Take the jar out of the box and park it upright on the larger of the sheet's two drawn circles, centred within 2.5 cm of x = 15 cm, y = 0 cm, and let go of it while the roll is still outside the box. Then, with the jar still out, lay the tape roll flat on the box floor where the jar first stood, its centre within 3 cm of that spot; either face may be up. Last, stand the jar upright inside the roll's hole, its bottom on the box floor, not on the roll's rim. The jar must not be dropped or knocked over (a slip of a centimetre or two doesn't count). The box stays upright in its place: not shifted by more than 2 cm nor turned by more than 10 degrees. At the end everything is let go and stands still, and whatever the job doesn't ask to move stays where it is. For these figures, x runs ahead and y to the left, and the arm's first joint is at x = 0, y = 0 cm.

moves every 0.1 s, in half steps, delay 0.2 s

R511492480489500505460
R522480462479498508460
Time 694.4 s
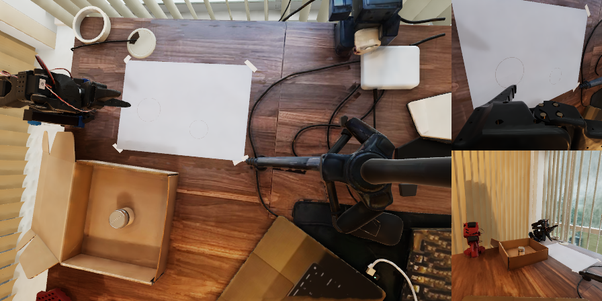C581 R429642281559580496420560509115

R525474448475496510460
R523474442476496512474
R519474440478496513486
R516474440480494514494
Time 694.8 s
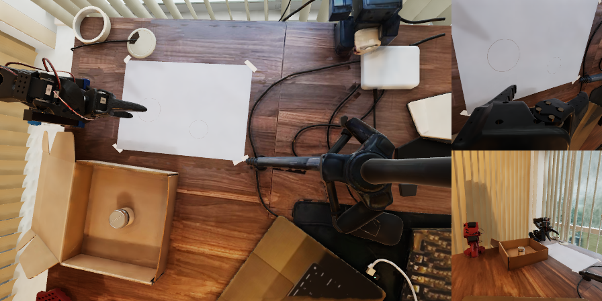C581 R432639272551585485414551499066

R511476436480496514500
R507480437483494514500
R501484436484494516500
R496488435484494516500
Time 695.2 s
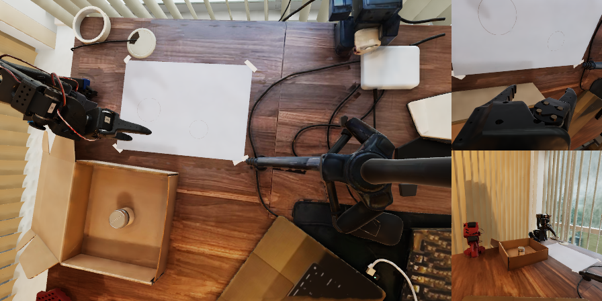C581 R434635260542588476409540490060

R490492434487494516500
R487494436490494517500
R481498438493494517500
R479500439493492517500
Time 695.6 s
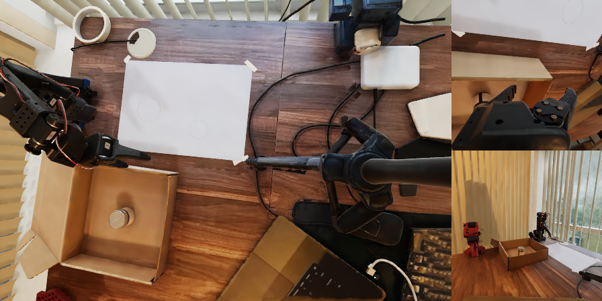C581 R433633247533590470406529483060

R475504440494492516500
R471508442495492518500
R466512445497492517500
R466516448498494514500
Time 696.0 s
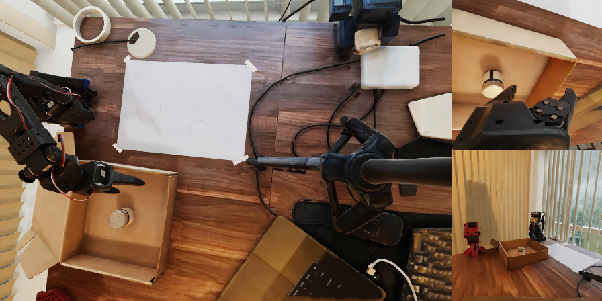C581 R427635233522592468404515476060

R479510471499496508500
R481510477497496507500
R478512472499494508500
R477514470500496507500
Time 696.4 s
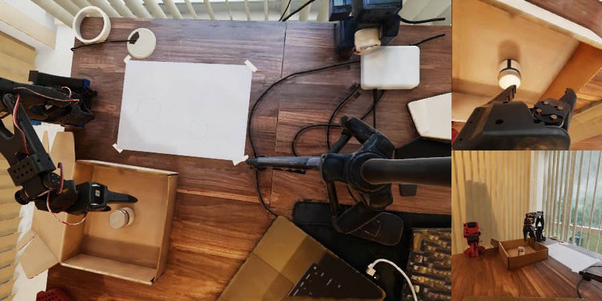C581 R423637228517593469404509473060

R485508479498496504500
R487506485498496504500
R489504484
R489504484498498504500
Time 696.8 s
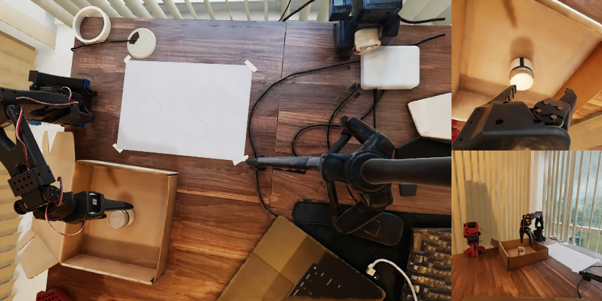C581 R419640224514594470404505471060

R490506485
R489504488498496504500
R488504486
R490502485
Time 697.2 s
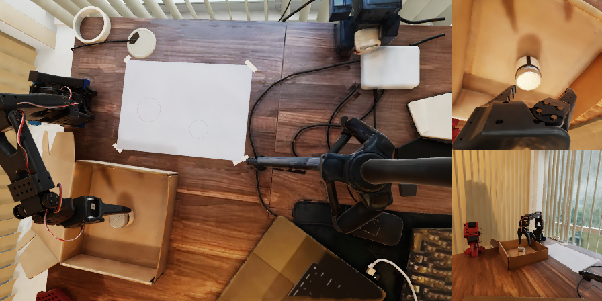C581 R417641222512595471405503470060

R495500489
R498498494
R499498496
R499498496
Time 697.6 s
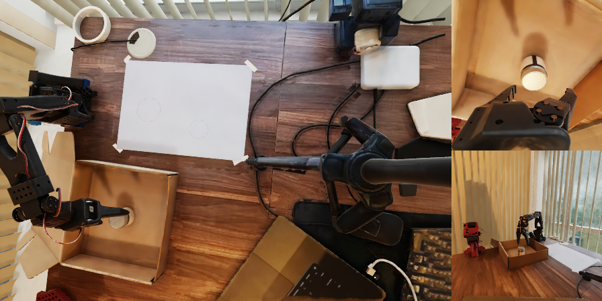C581 R416642221512595470405502470060

R499498496
R499498496
hold
hold
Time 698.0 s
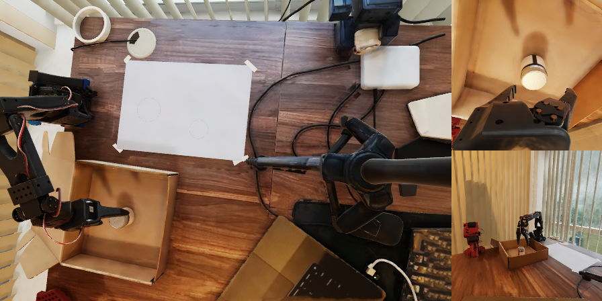C581 R416642221512595470405502470060

hold
hold
hold
hold
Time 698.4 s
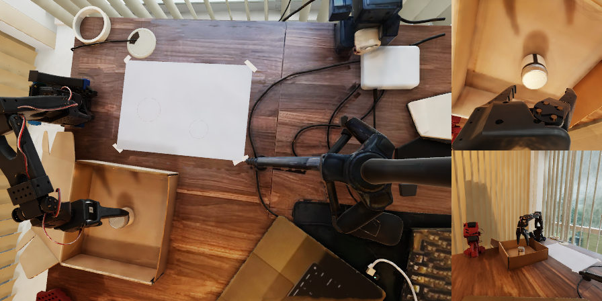C581 R416642220512594468405502470060

hold
R499514498
R499524498
R498528504
R497526507
R496522505
R498520504
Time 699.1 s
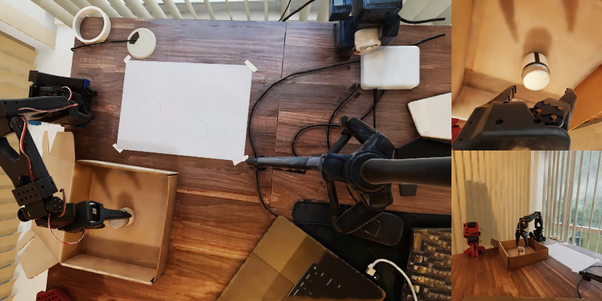C581 R416645219513593466405502470060

R499520506
R499520506
R498518504506500501500
R498512504
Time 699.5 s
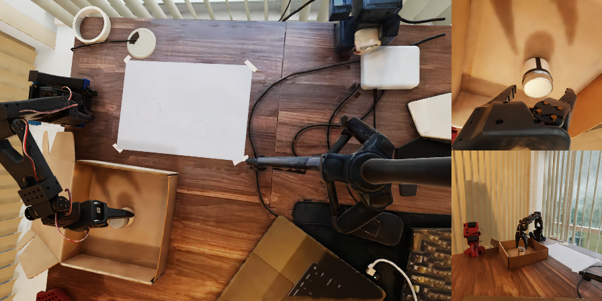C581 R416648219512594467405502470060

R498504504
R501502504
hold
R503500505500498500460
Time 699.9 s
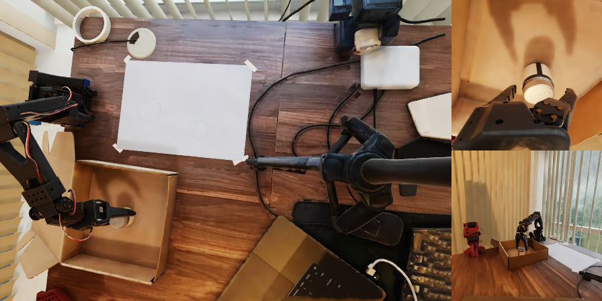C581 R416650219512594469405502470060

R508500504500496500460
R509502506502496499460
R506504505503498500462
R503494505503498500462
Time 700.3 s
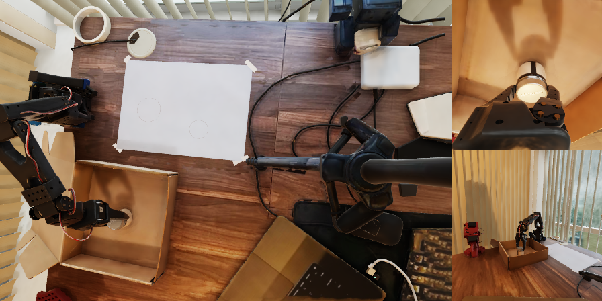C581 R417649219512594467405502469038

R501482504503500500462
R504468509503498500490
R509456509
R513446505496494498490
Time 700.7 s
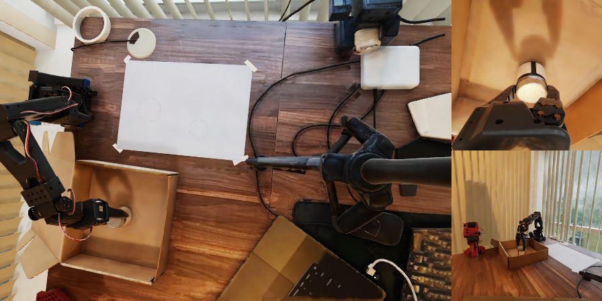C581 R416648221511596473405502469038

R520450511496490498490
R517468507496492498490
R510484503
R506492501
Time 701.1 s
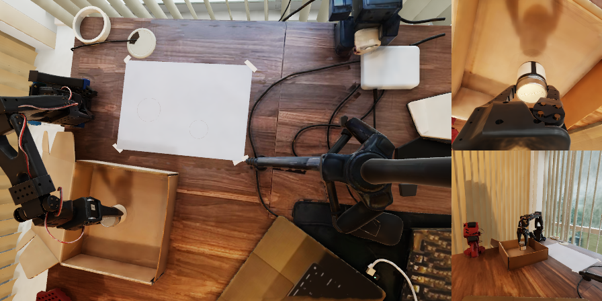C581 R418640222512595471406502466038

R506492501
R506494501
R506492501
R504492502
R503496500
hold
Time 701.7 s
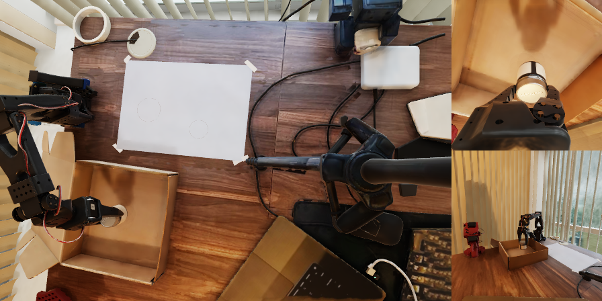C581 R418640222513595471406502465038

hold
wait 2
R514490517500492500490
R530478535500482500490
R538470547500476500490
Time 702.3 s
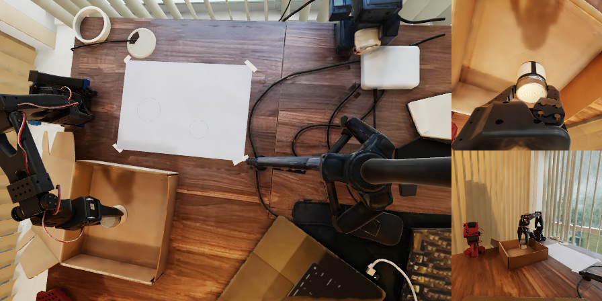C581 R421637224515594470408502461038

R534472549503476500490
R532476553503476500490
R529478555500474500490
R527482559500474500490
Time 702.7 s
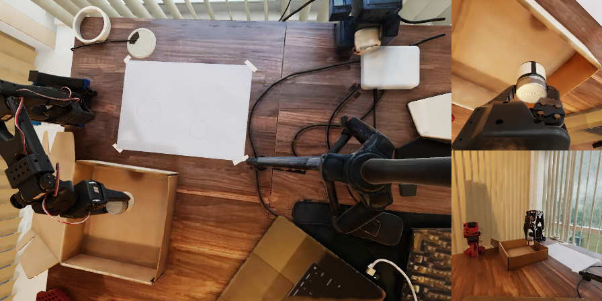C581 R428632233519594473415502447038

R526490562503472500490
R520500564502470503490
R517502566501470502490
R511510568501470502490
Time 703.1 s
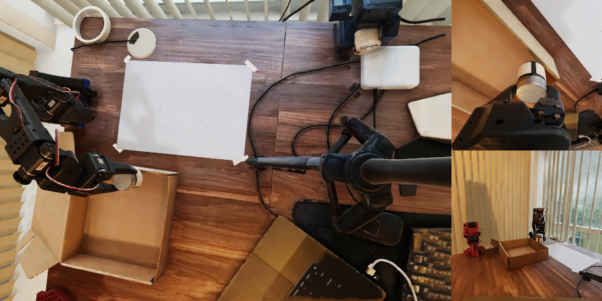C581 R434628245525594477428502431038

R508516567501470502490
R502526565501470502490
R499530562500470500490
R495536559500470500490
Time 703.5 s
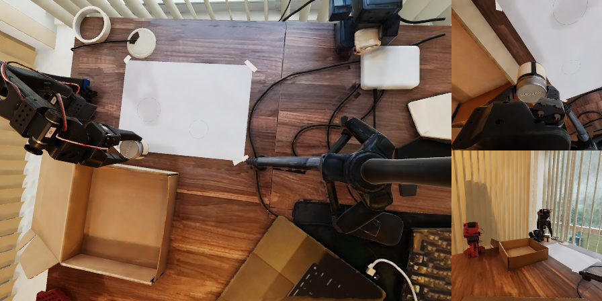C581 R435632261529595485448502415038

R491538557500470500490
R486540554500470500490
R486538549500474500490
R489526532501482502490
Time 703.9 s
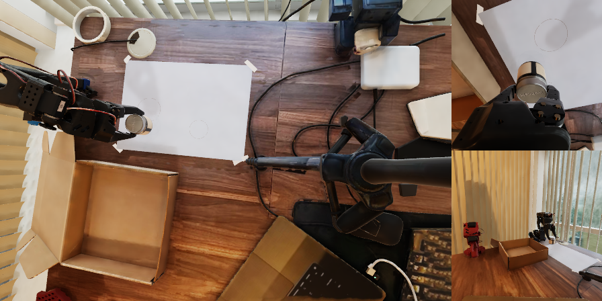C581 R434638271532594490465502406038

R491524521500486500490
R492526520499488498490
R489528520501488502490
R492522516500490500490
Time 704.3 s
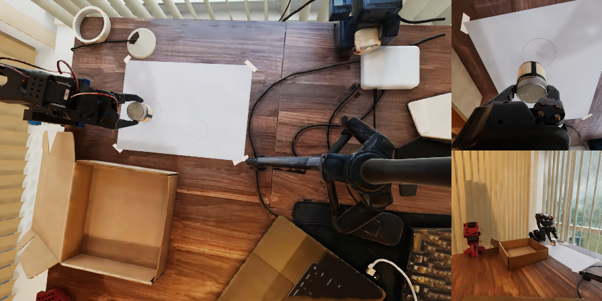C581 R431643277532594494477502403038

R494514509
R496514505
R500516503
R498518501
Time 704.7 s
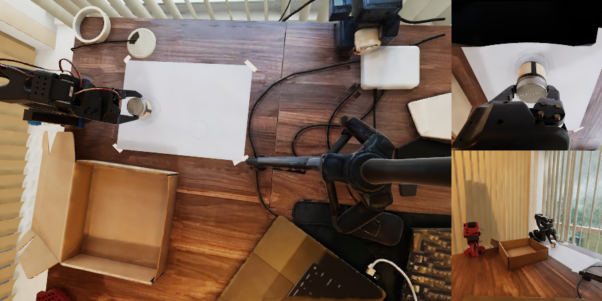C581 R430646279533594496482502402038

R495520503501498504490
R495520503
R497516502
R497510500
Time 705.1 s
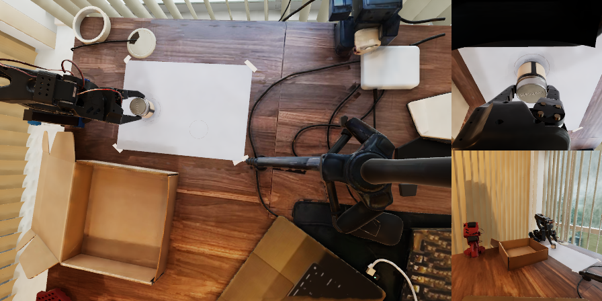C581 R431649280534594496482502402038

R496508501
R496506501
R494508502
R494508502
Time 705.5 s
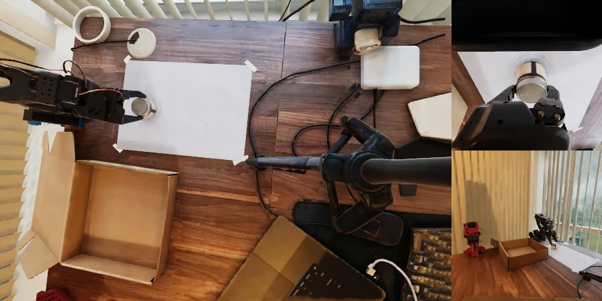C581 R431649279535594496483502402038

R496506501
R496506501
R496506501
R494504502
R496504501
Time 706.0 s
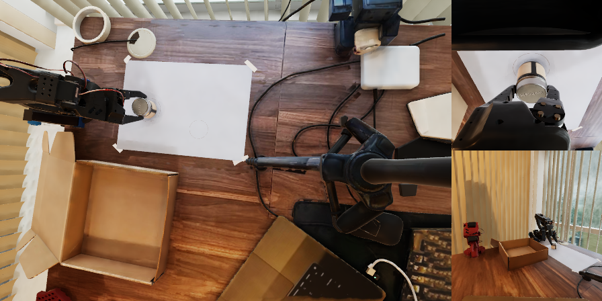C581 R431649279536593495483502402038

R496504501
R496504501
R497502500
R496502501
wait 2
R498500494500504500522
R496500488500510500522
R498500490500508500520
R511488492499504491505
R511488495499502491500
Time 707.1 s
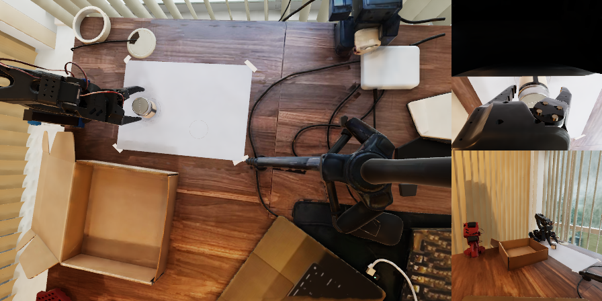C581 R429651279531595496480502402059

R511488495499502491500
R511488495499502491500
R513488494499502491500
R511490495498502494500
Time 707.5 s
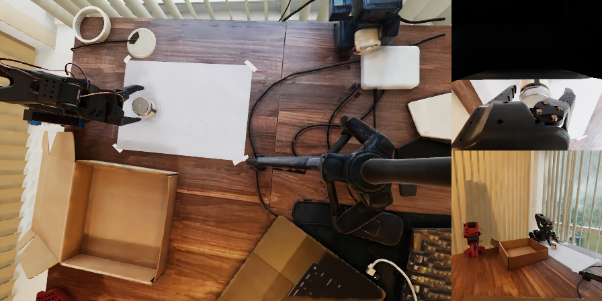C581 R429651279531595496480502402059

R506492498
R504494499
R504496499
R504498499
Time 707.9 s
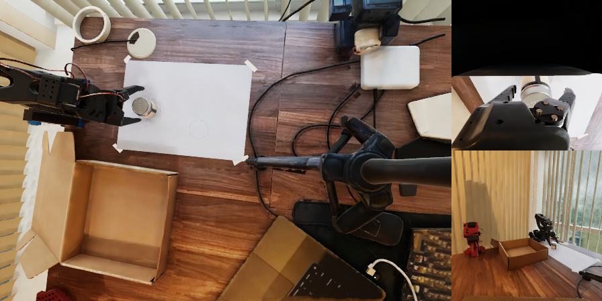C581 R429650279532595495480502402059

hold
hold
hold
R500474500
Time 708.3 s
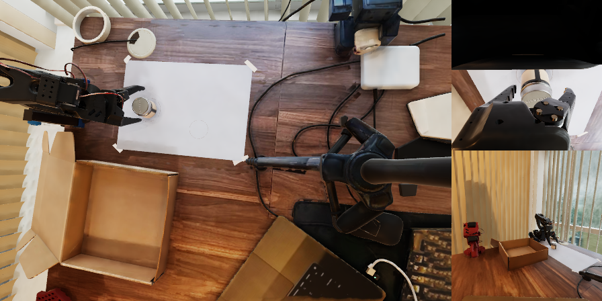C581 R430650279532595495480502402059

R498448501
R506440513499490496500
R510446525499480498500
R509468540500468500500
R508490550500460500500
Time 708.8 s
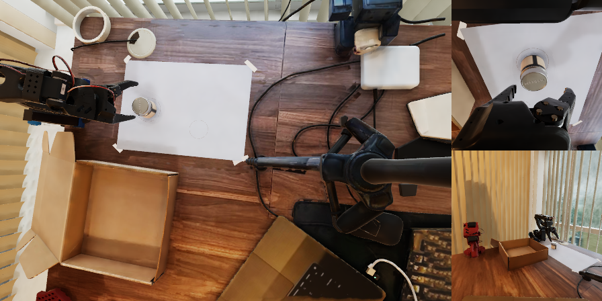C581 R431639280533594497485502401059

R503502557500458503500
R501502558500458500500
R497500558500460500500
R494500558500460500500
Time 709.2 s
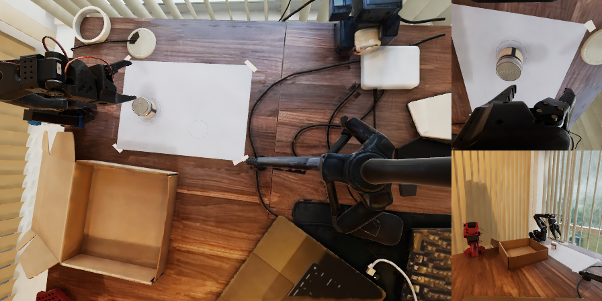C581 R431638291532595505512502401059

R490500556499458498500
R486500556499458498500
R481500557500460500500
R479502557500458500500
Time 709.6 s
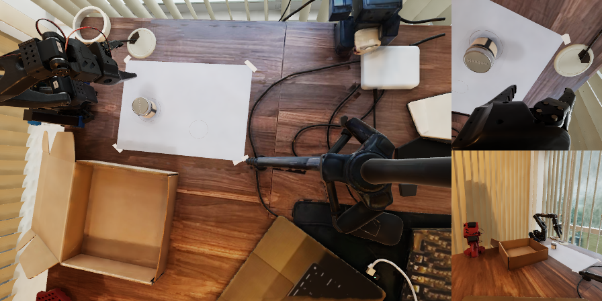C581 R429638302529595514540501408059

R473504556500458500500
R469506553500458500500
R464508550500460500500
R461510549500458500500
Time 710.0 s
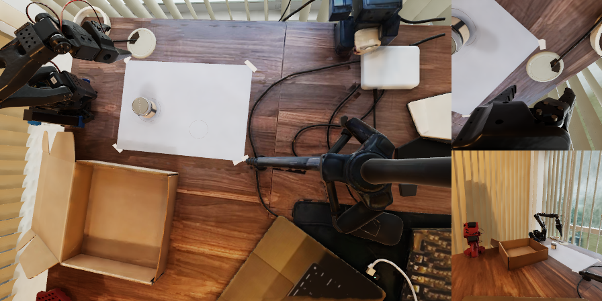C581 R423639314523595522567501426059

R456516545500458500500
R452520543500460500500
R470514523500476500500
R472516515498480501500
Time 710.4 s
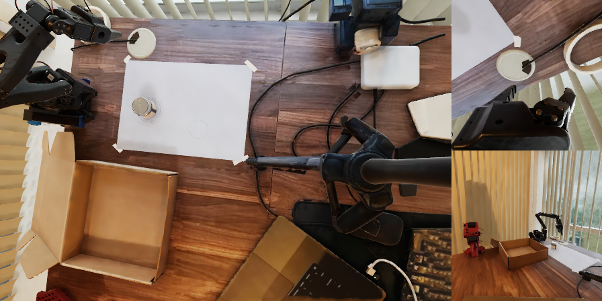C581 R416640324519594529584500446059

R465518517498474501500
R464518518496474501500
R476512512498484501500
R480510507498486501500
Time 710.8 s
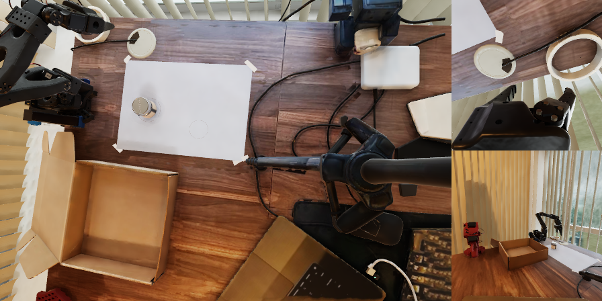C581 R410642327514594531591500459059

R479510505498486501500
R479512505498488501500
R482510505498488501500
R483510504496488501500
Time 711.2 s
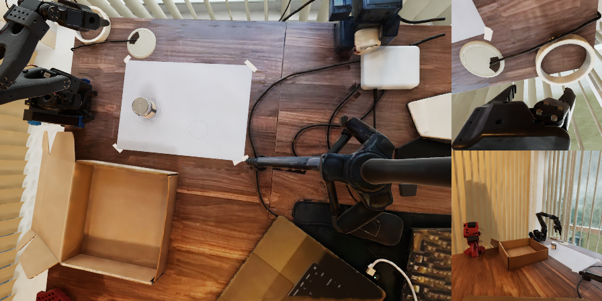C581 R408643329512594533594500465059

R483510504498490501500
R483508504500490500500
R488506501498492501500
R493506500
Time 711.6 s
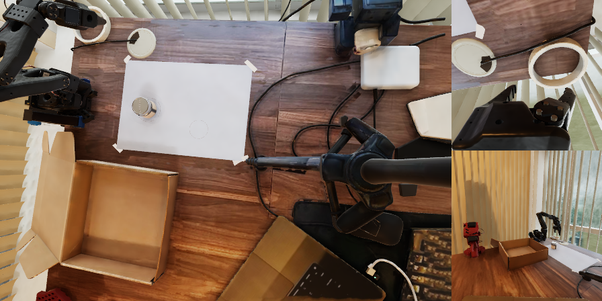C581 R405644330510594534596500471059

R494506499
R494504499
R497504500
R497504500
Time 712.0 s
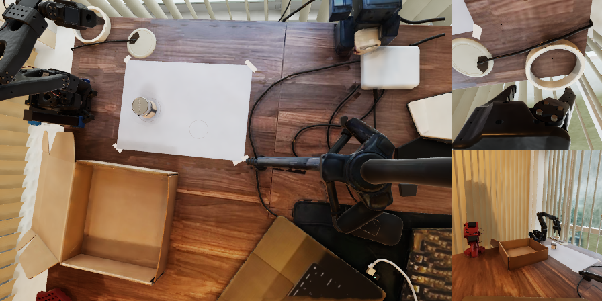C581 R405645330510594533596500472059

R497502500
hold
hold
hold
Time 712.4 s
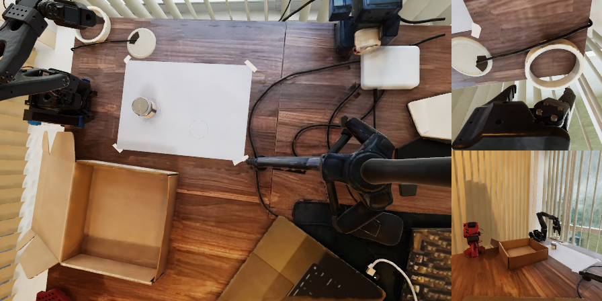C581 R404645330510594533596500473059

R499516498500500500475
R499528498500500500475
R500528497498500501482
R500522500
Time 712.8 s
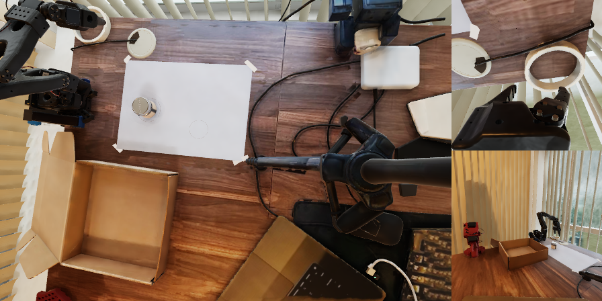C581 R404648330510594533596500473036

R502518499
R502514499
R500514500
R502514499
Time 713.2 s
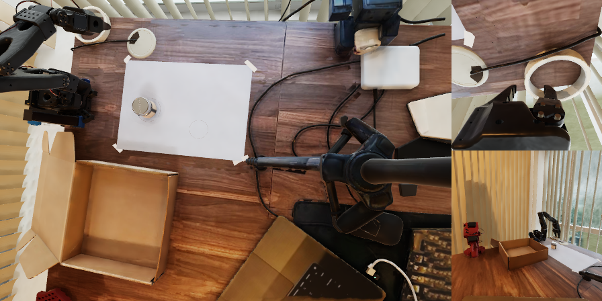C581 R404652330510594533596500473034

R502516499
R500510500
hold
hold
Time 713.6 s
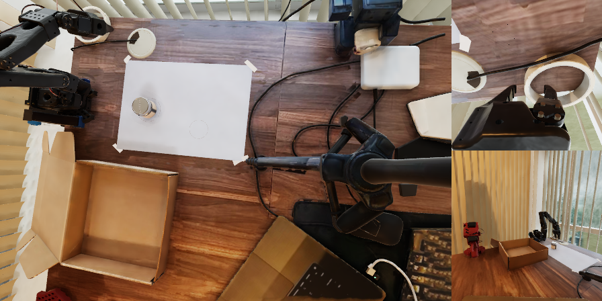C581 R404654330510594533596500473034

hold
hold
R497500502500498500465
R491500504500492500465
R489500505500492500477
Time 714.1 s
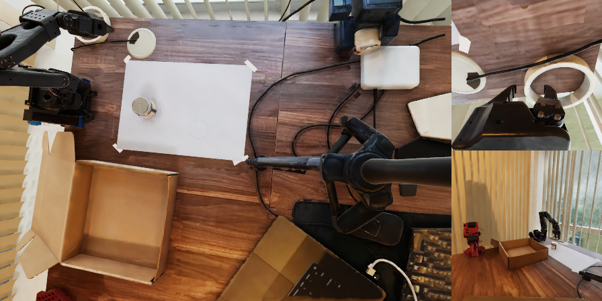C581 R404655330509594532596500473023

R493500505500496500492
R495488503500496500492
R497478502500498500492
R502464499
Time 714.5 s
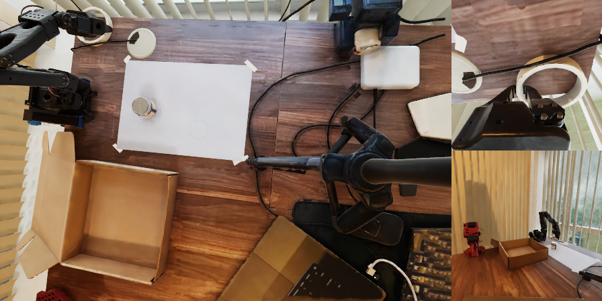C581 R402654329508595531597500476008

R508450504504504499492
R515448504504508499492
R520452501504512499492
R516470501504510499492
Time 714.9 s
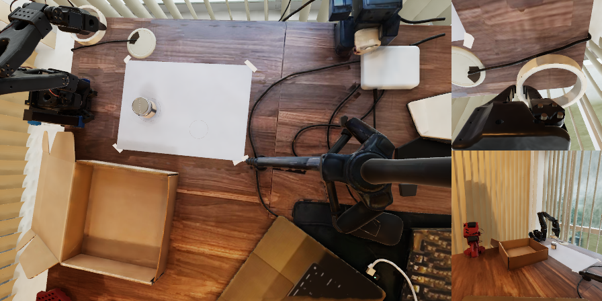C581 R403647329508595529597500474008

R507486503
R502494503
R505492504
R505492504
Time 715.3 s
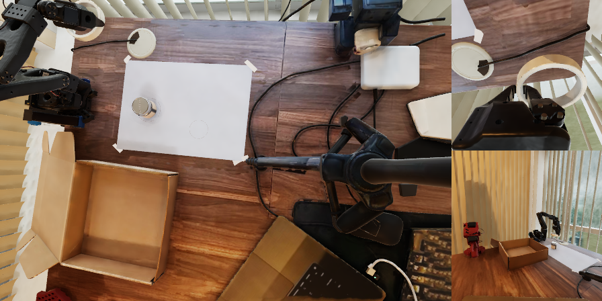C581 R404645329509595529596500472008

R504492502
R501496502
R502496503
hold
hold
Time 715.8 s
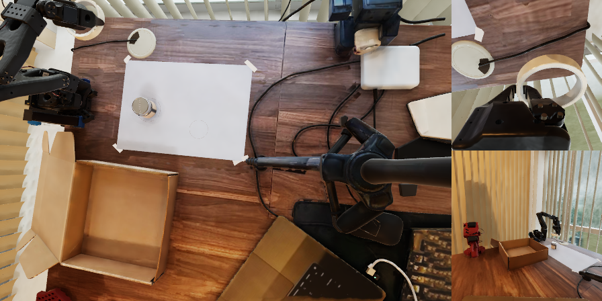C581 R404644329509595530596500472008

hold
hold
R524496493502514499492
R547494484500530500492
R557492477500538500492
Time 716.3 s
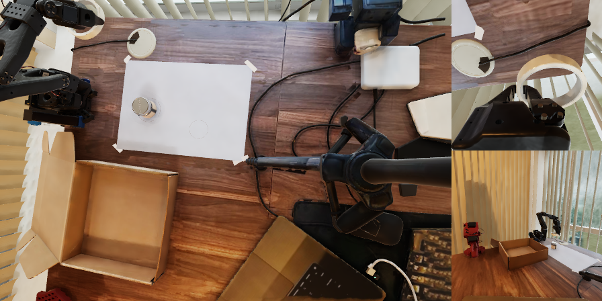C581 R406644329511595530595500468008

R556492475500538500492
R555490471502538499492
R556490468502538499492
R550492463500538500492
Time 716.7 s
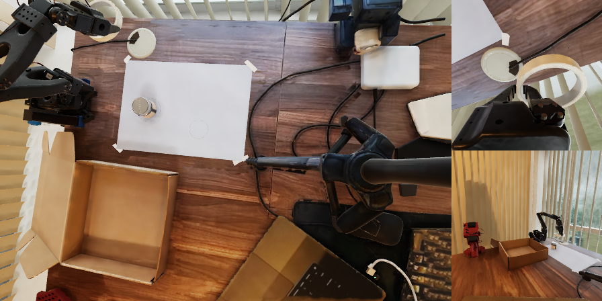C581 R420642322519595526580500440008

R547490459500538500492
R545490456500538500492
R544490455502538499492
R538492449500538500492
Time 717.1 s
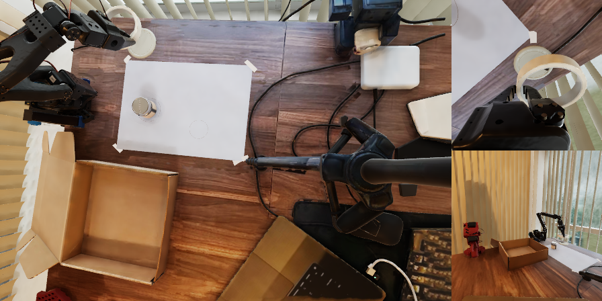C581 R429640315525595521562501422008

R535492446500538500492
R531492444500538500492
R527492442500538500492
R522492441500538500492
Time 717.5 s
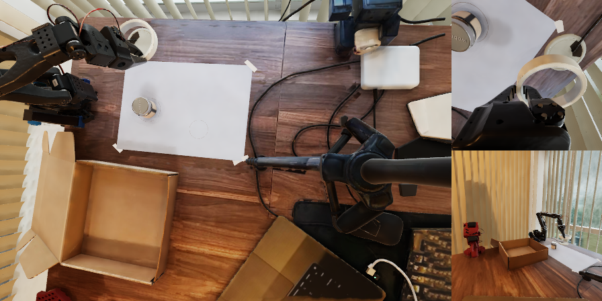C581 R437638302530595512534501406008

R519492440500538500492
R515492438500538500492
R511494436500538500492
R506492435500538500492
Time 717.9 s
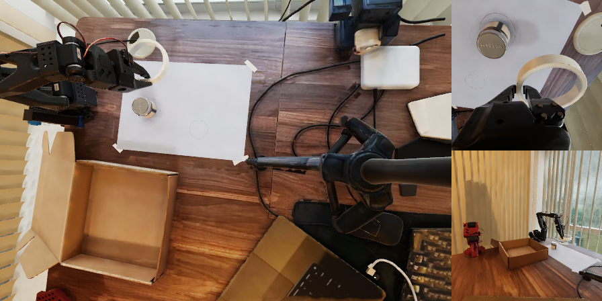C581 R440636291533594505511502401008

R501492436500538500492
R496492435500538500492
R493492434500540500492
R491494435500538500492
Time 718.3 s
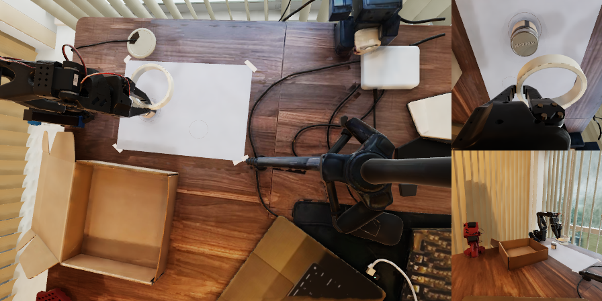C581 R441635277533594496482502402008

R488494435501538502492
R486496434501538502492
R486496434500536500492
R484498435500536500492
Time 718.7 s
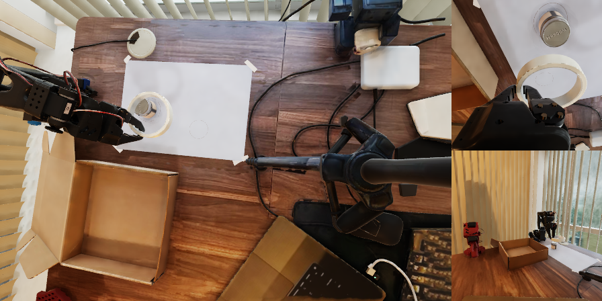C581 R438633264531594487455502411008

R483500434500536500492
R481500435500534500492
R481500435500532500492
R478500437500530500492
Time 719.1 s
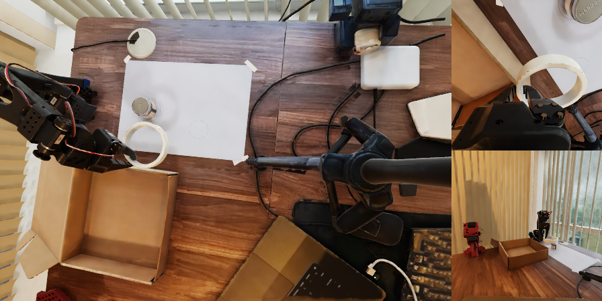C581 R435633250526594480434502425008

R472500439500530500492
R469500441500530500492
R465502444501530502492
R462506446500528500492
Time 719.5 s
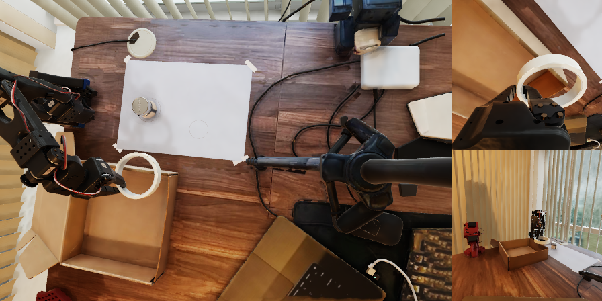C581 R428633235520594473417502444008

R458508447500528500492
R461524454500526500492
R464534459500522500492
R467550467500518500492
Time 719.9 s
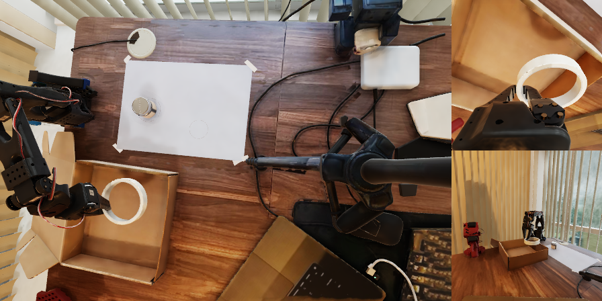C581 R421635226515594471409502459008

R470554475500516500492
R483538490503508500492
R489532495503506500492
R491534494
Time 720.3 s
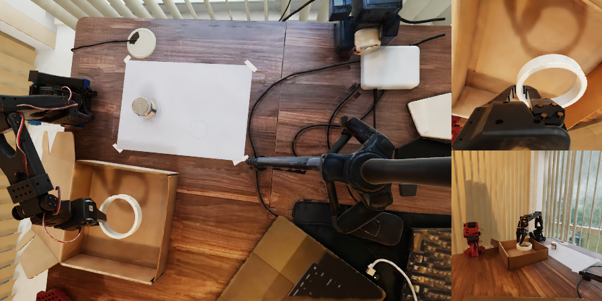C581 R415643220512594468405502470008

R490536497503504500492
R493530497
R496520498500502500492
R498516501
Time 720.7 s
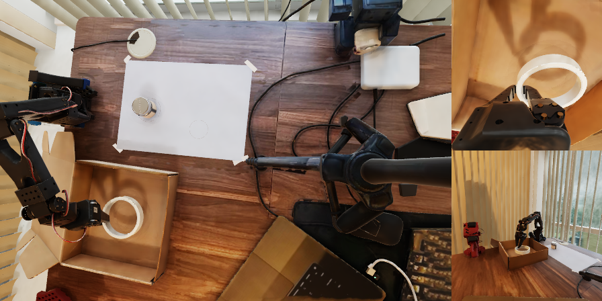C581 R413649219510594469404502473008

R500516500
R498520501
R498520501
R498520504
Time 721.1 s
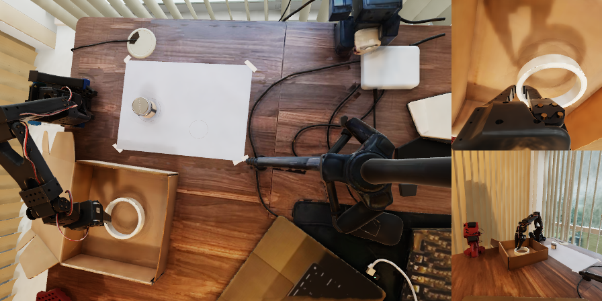C581 R413651219511594468404502473008

R500516503
R500510503
R498504501
hold
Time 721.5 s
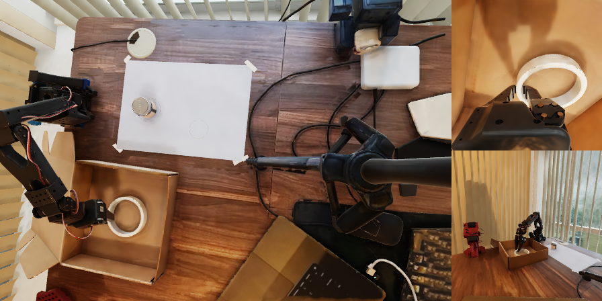C581 R413654219510594469404502473008

hold
hold
hold
hold
hold
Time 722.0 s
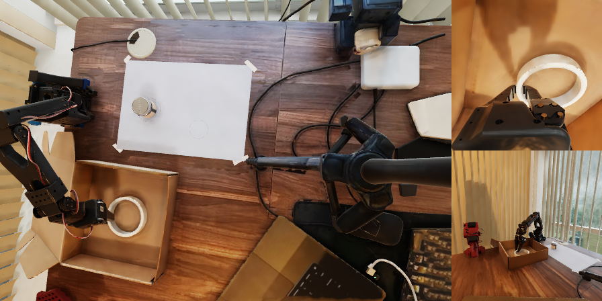C581 R413654219510594469404502474008

R496500501500504500518
R492500499500506500518
R492500499500504500516
hold
hold
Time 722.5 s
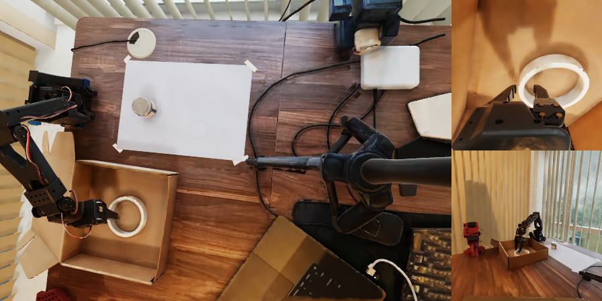C581 R412654219510594468403502475024

hold
hold
R500474500500502500534
R500452500500500500534
R510442508500494500524
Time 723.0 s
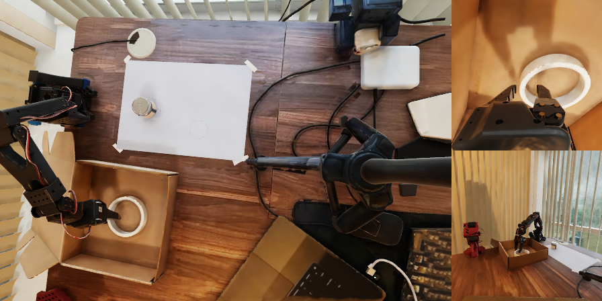C581 R412653219510594469403502475035

R521440512499490498506
R534452525499482498500
R547462535499476498500
R547470545502474499500
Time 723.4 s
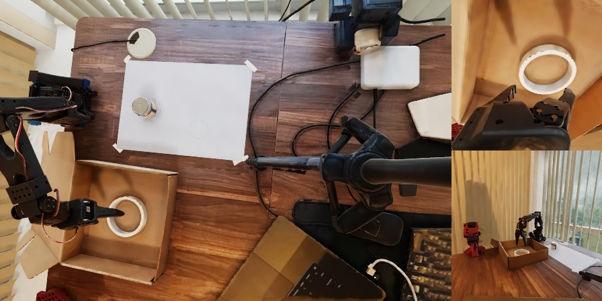C581 R414642221511594469404502471059

R543472548503474500500
R541480552503472500500
R541484555503472500500
R535492561504470502500
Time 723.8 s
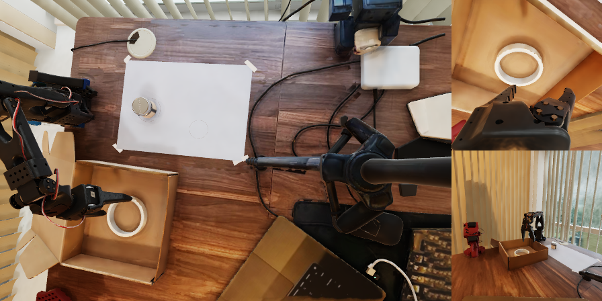C581 R423635230518594469411502454059

R534494562501470502500
R529498565501470502500
R524502566501468502500
R520502567502468503500
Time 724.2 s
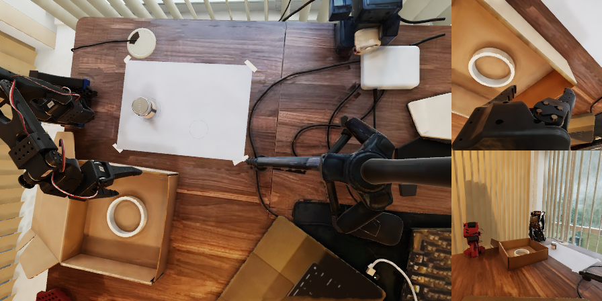C581 R430634241524594474423502437059

R518502568501468502500
R512504570501466502500
R507508569502466503500
R499512569502466503500
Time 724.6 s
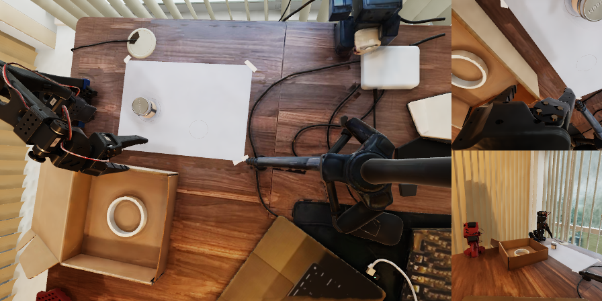C581 R434634255529594480439502421059

R496514567501466502500
R497510541501478502500
R494510533501482502500
R492512537501480502500
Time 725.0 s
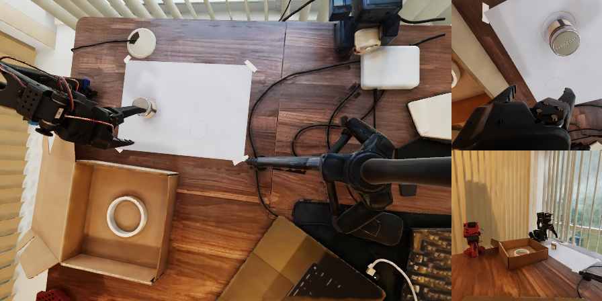C581 R434636266531594487456502410059

R490512539501478502500
R495508528500484500500
R496508522500488500500
R495508521500488500500
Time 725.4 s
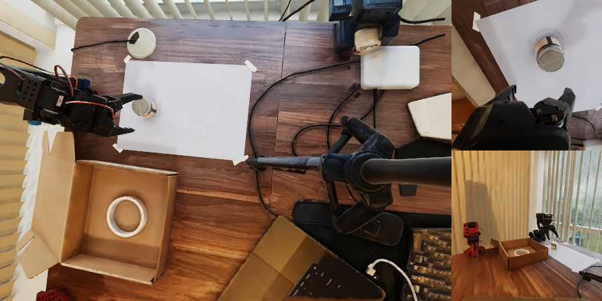C581 R432638273532594491468502405059

R495506518500488500500
R496506515500490500500
R496506515500490500500
R496506515500490500500
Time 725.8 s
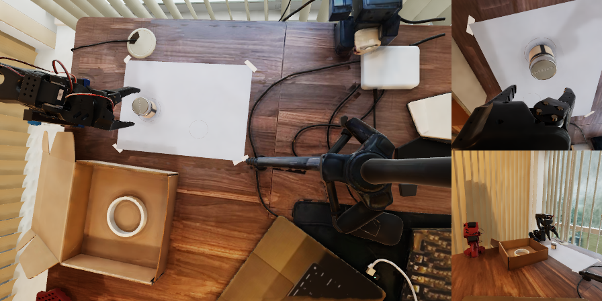C581 R431640276532594493474502404059

R496504515500490500500
R498502511500494500500
R499502506
R498502504
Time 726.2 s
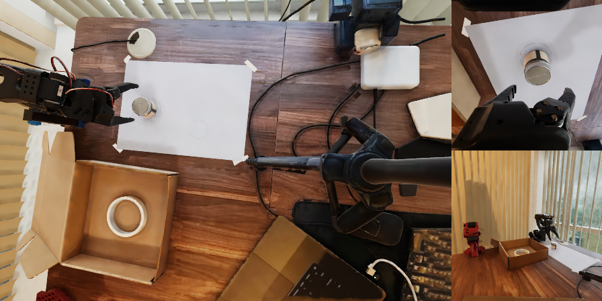C581 R430640277533594494478502403059

hold
hold
hold
hold
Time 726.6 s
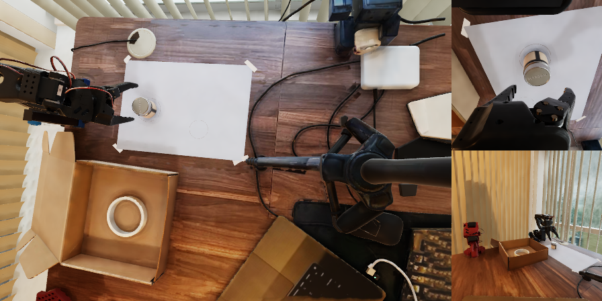C581 R430640278533594494478502402059

hold
hold
R500514500
R501528502
R501528502
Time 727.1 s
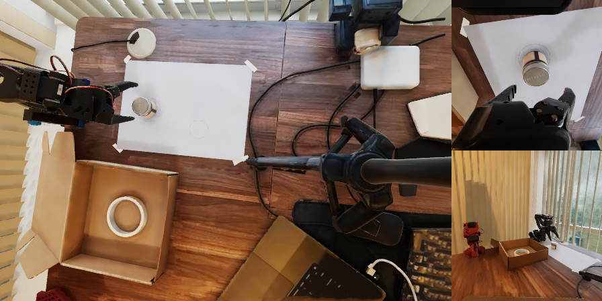C581 R430641278533594494478502402059

R498522501
R497520500
R498518501
R500516500
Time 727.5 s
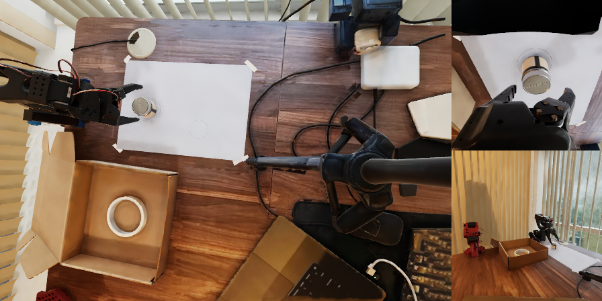C581 R431646278534594494479502402059

R500516500
R498516501
R498512501
R498506501
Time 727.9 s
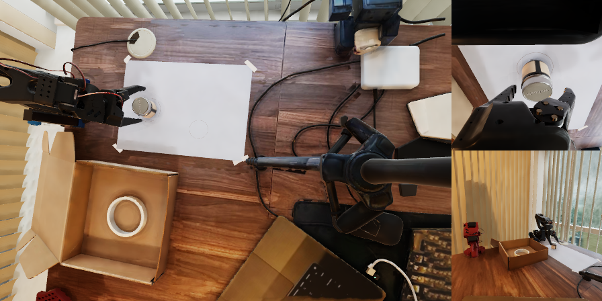C581 R431649278534594494479502402059

hold
hold
hold
R501502504500496500460
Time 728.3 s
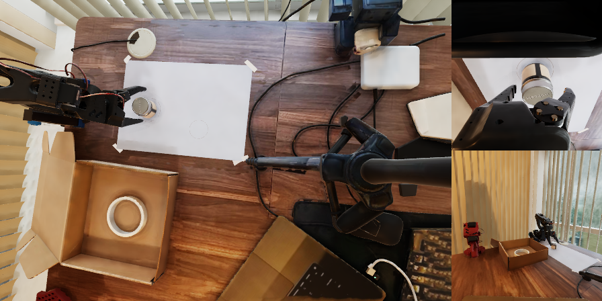C581 R431650278534594494479502402059

R501502509500492500460
R501500509501494502460
R501500504500496503462
R500490503500498503462
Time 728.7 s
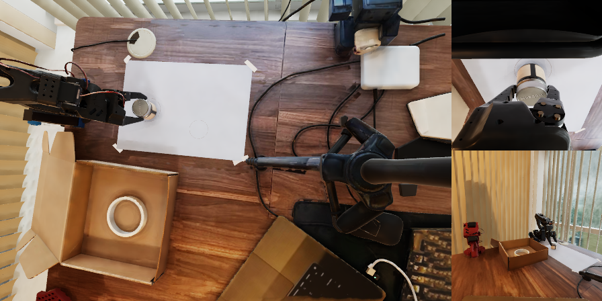C581 R431650279535594496482502402039

R500478500500498500462
R500464497500500500490
R510450493499504496490
R517448486498508494490
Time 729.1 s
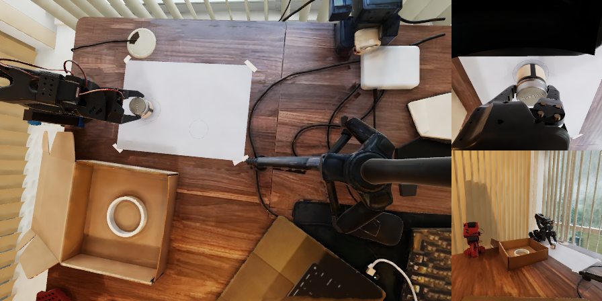C581 R430646280529595497483502401039

R515452480499512496490
R510470483499510496490
R506486491
R502494496
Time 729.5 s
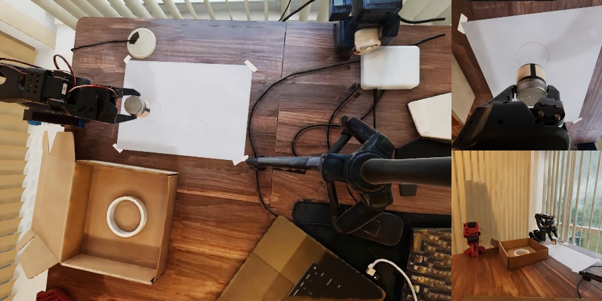C581 R432640278532595495479502402039

R502494496
R502496496
R502494496
R503494498
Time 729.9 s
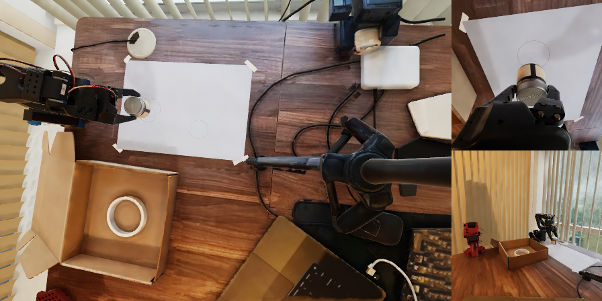C581 R432640278531595495479502402039

hold
hold
hold
hold
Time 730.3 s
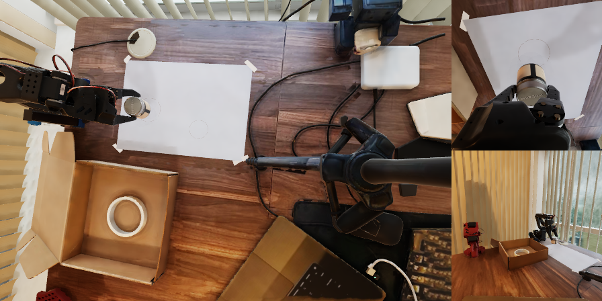C581 R432639278532595495479502402039

R508490480500512500490
R515480458500524500490
R516474447499528498490
R515474445500528500490
R510474441500530500490
R507474441499530498490
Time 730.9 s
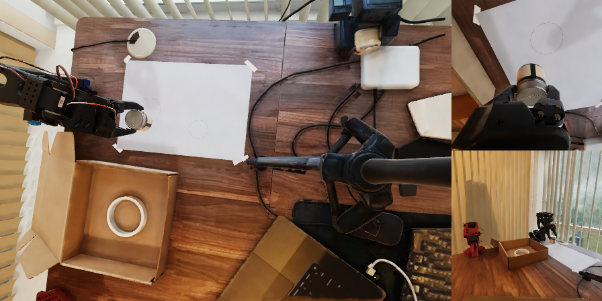C581 R435635268530595489460502408039

R502480440499528498490
R498484438500528500490
R492490437500528500490
R491492438499528498490
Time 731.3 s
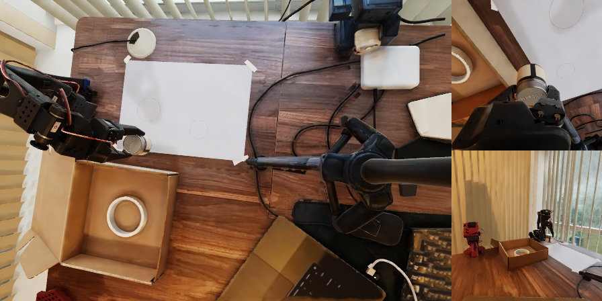C581 R436631255527595483441502419039

R484496438500528500490
R482496439500526500490
R477502440500526500490
R475506444499526498490
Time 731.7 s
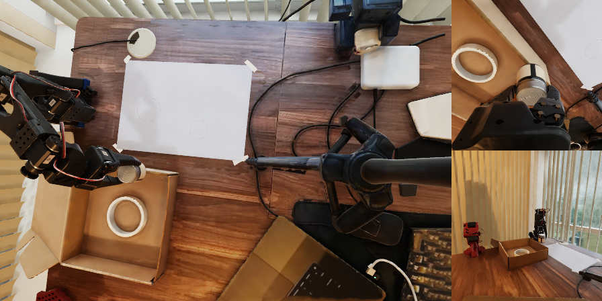C581 R432630240522595477423502436039

R471514445499526498490
R472518446497524500490
R469522449497522500490
R468524451497522500490
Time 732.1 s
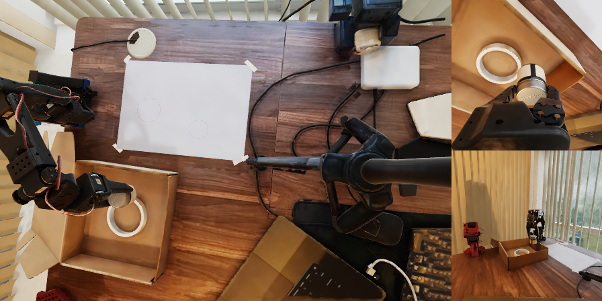C581 R426633231517595475414502449039

R468532459497520500490
R474536467497516500490
R485528482500510500490
R494530495
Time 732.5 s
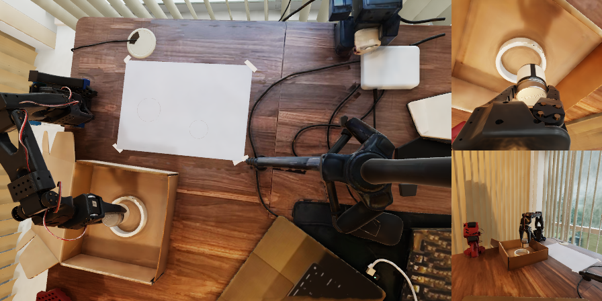C581 R420638222514594470407502462039

R499532498
R497532500
R497526500
R498518501
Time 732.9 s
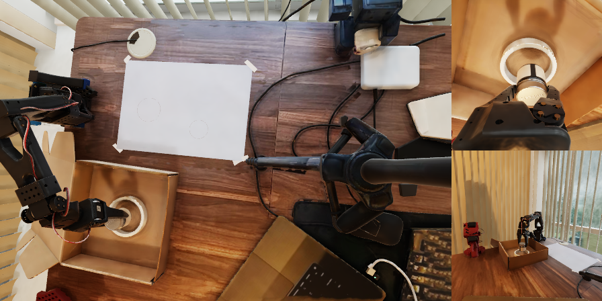C581 R419645221513595471407502464039

R500514500
R500514500
R501516502
R501516502
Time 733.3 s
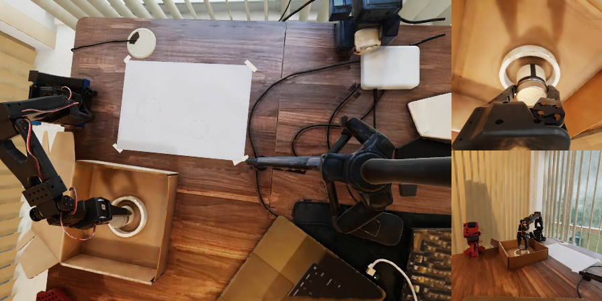C581 R419647221513595471406502465039

R501516502
R500510500
R500506500
R500504503
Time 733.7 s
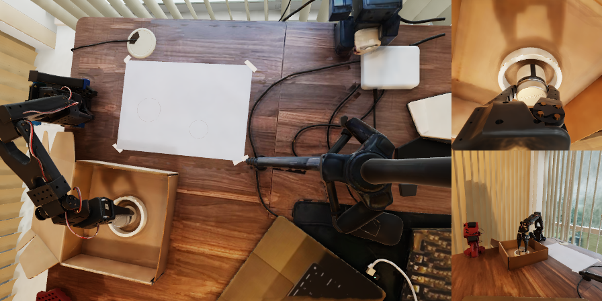C581 R419650221513595471406502465039

hold
hold
hold
R494502499500504500522
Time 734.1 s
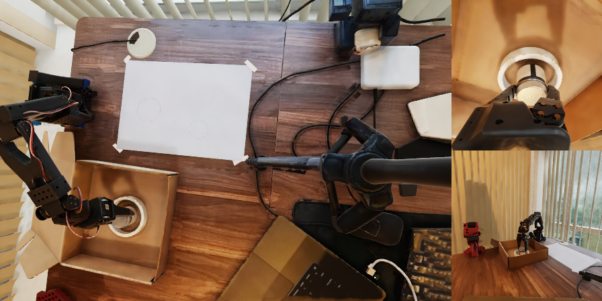C581 R419650221513595470406502465039

R489500495500506500522
R490490497500504500520
R497478500500500500505
R498462504
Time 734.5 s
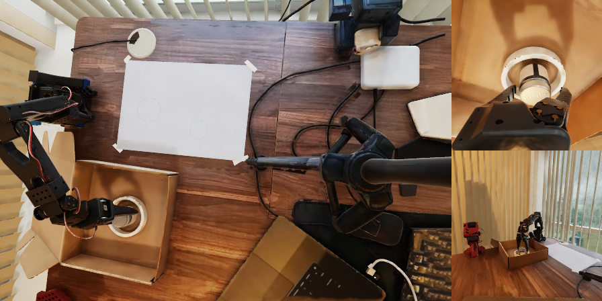C581 R418649220513594470406502467059

R500450503
R499446508
R496448515
R492452520
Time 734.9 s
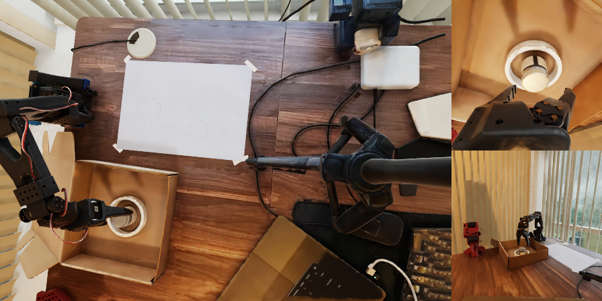C581 R417641221512595470406502467059

R490456524
R494476516
R499492506
hold
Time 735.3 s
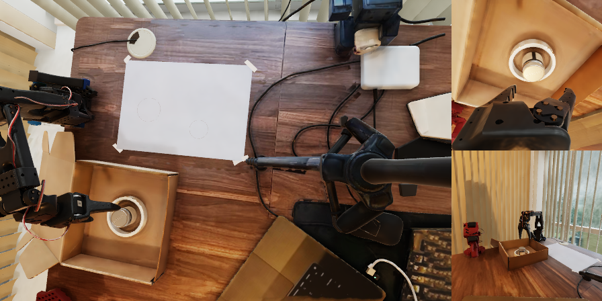C581 R416633225513594469406502467059

hold
hold
hold
hold
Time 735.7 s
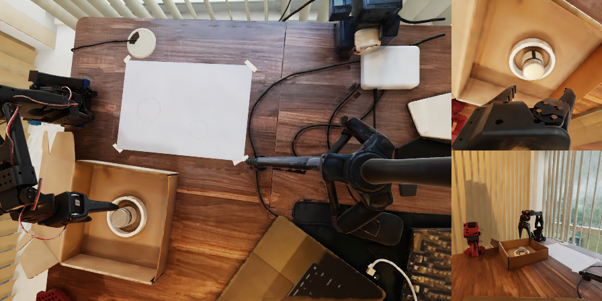C581 R416633225513594469406502467059

hold
hold
hold
hold
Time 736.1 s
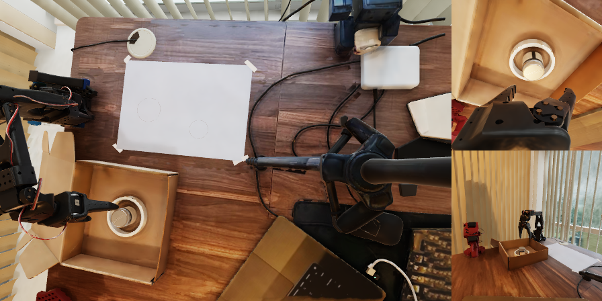C581 R416632225513594469406502467059

hold
hold
hold
hold
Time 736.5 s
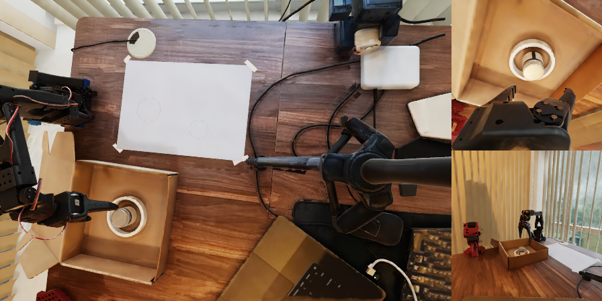C581 R416632225513594470406502467059

hold
hold
hold
hold
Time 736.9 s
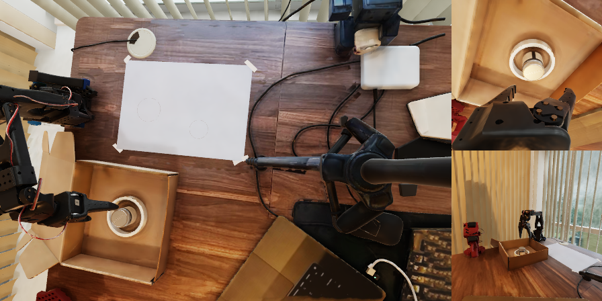C581 R416632225513594470406502467059

done
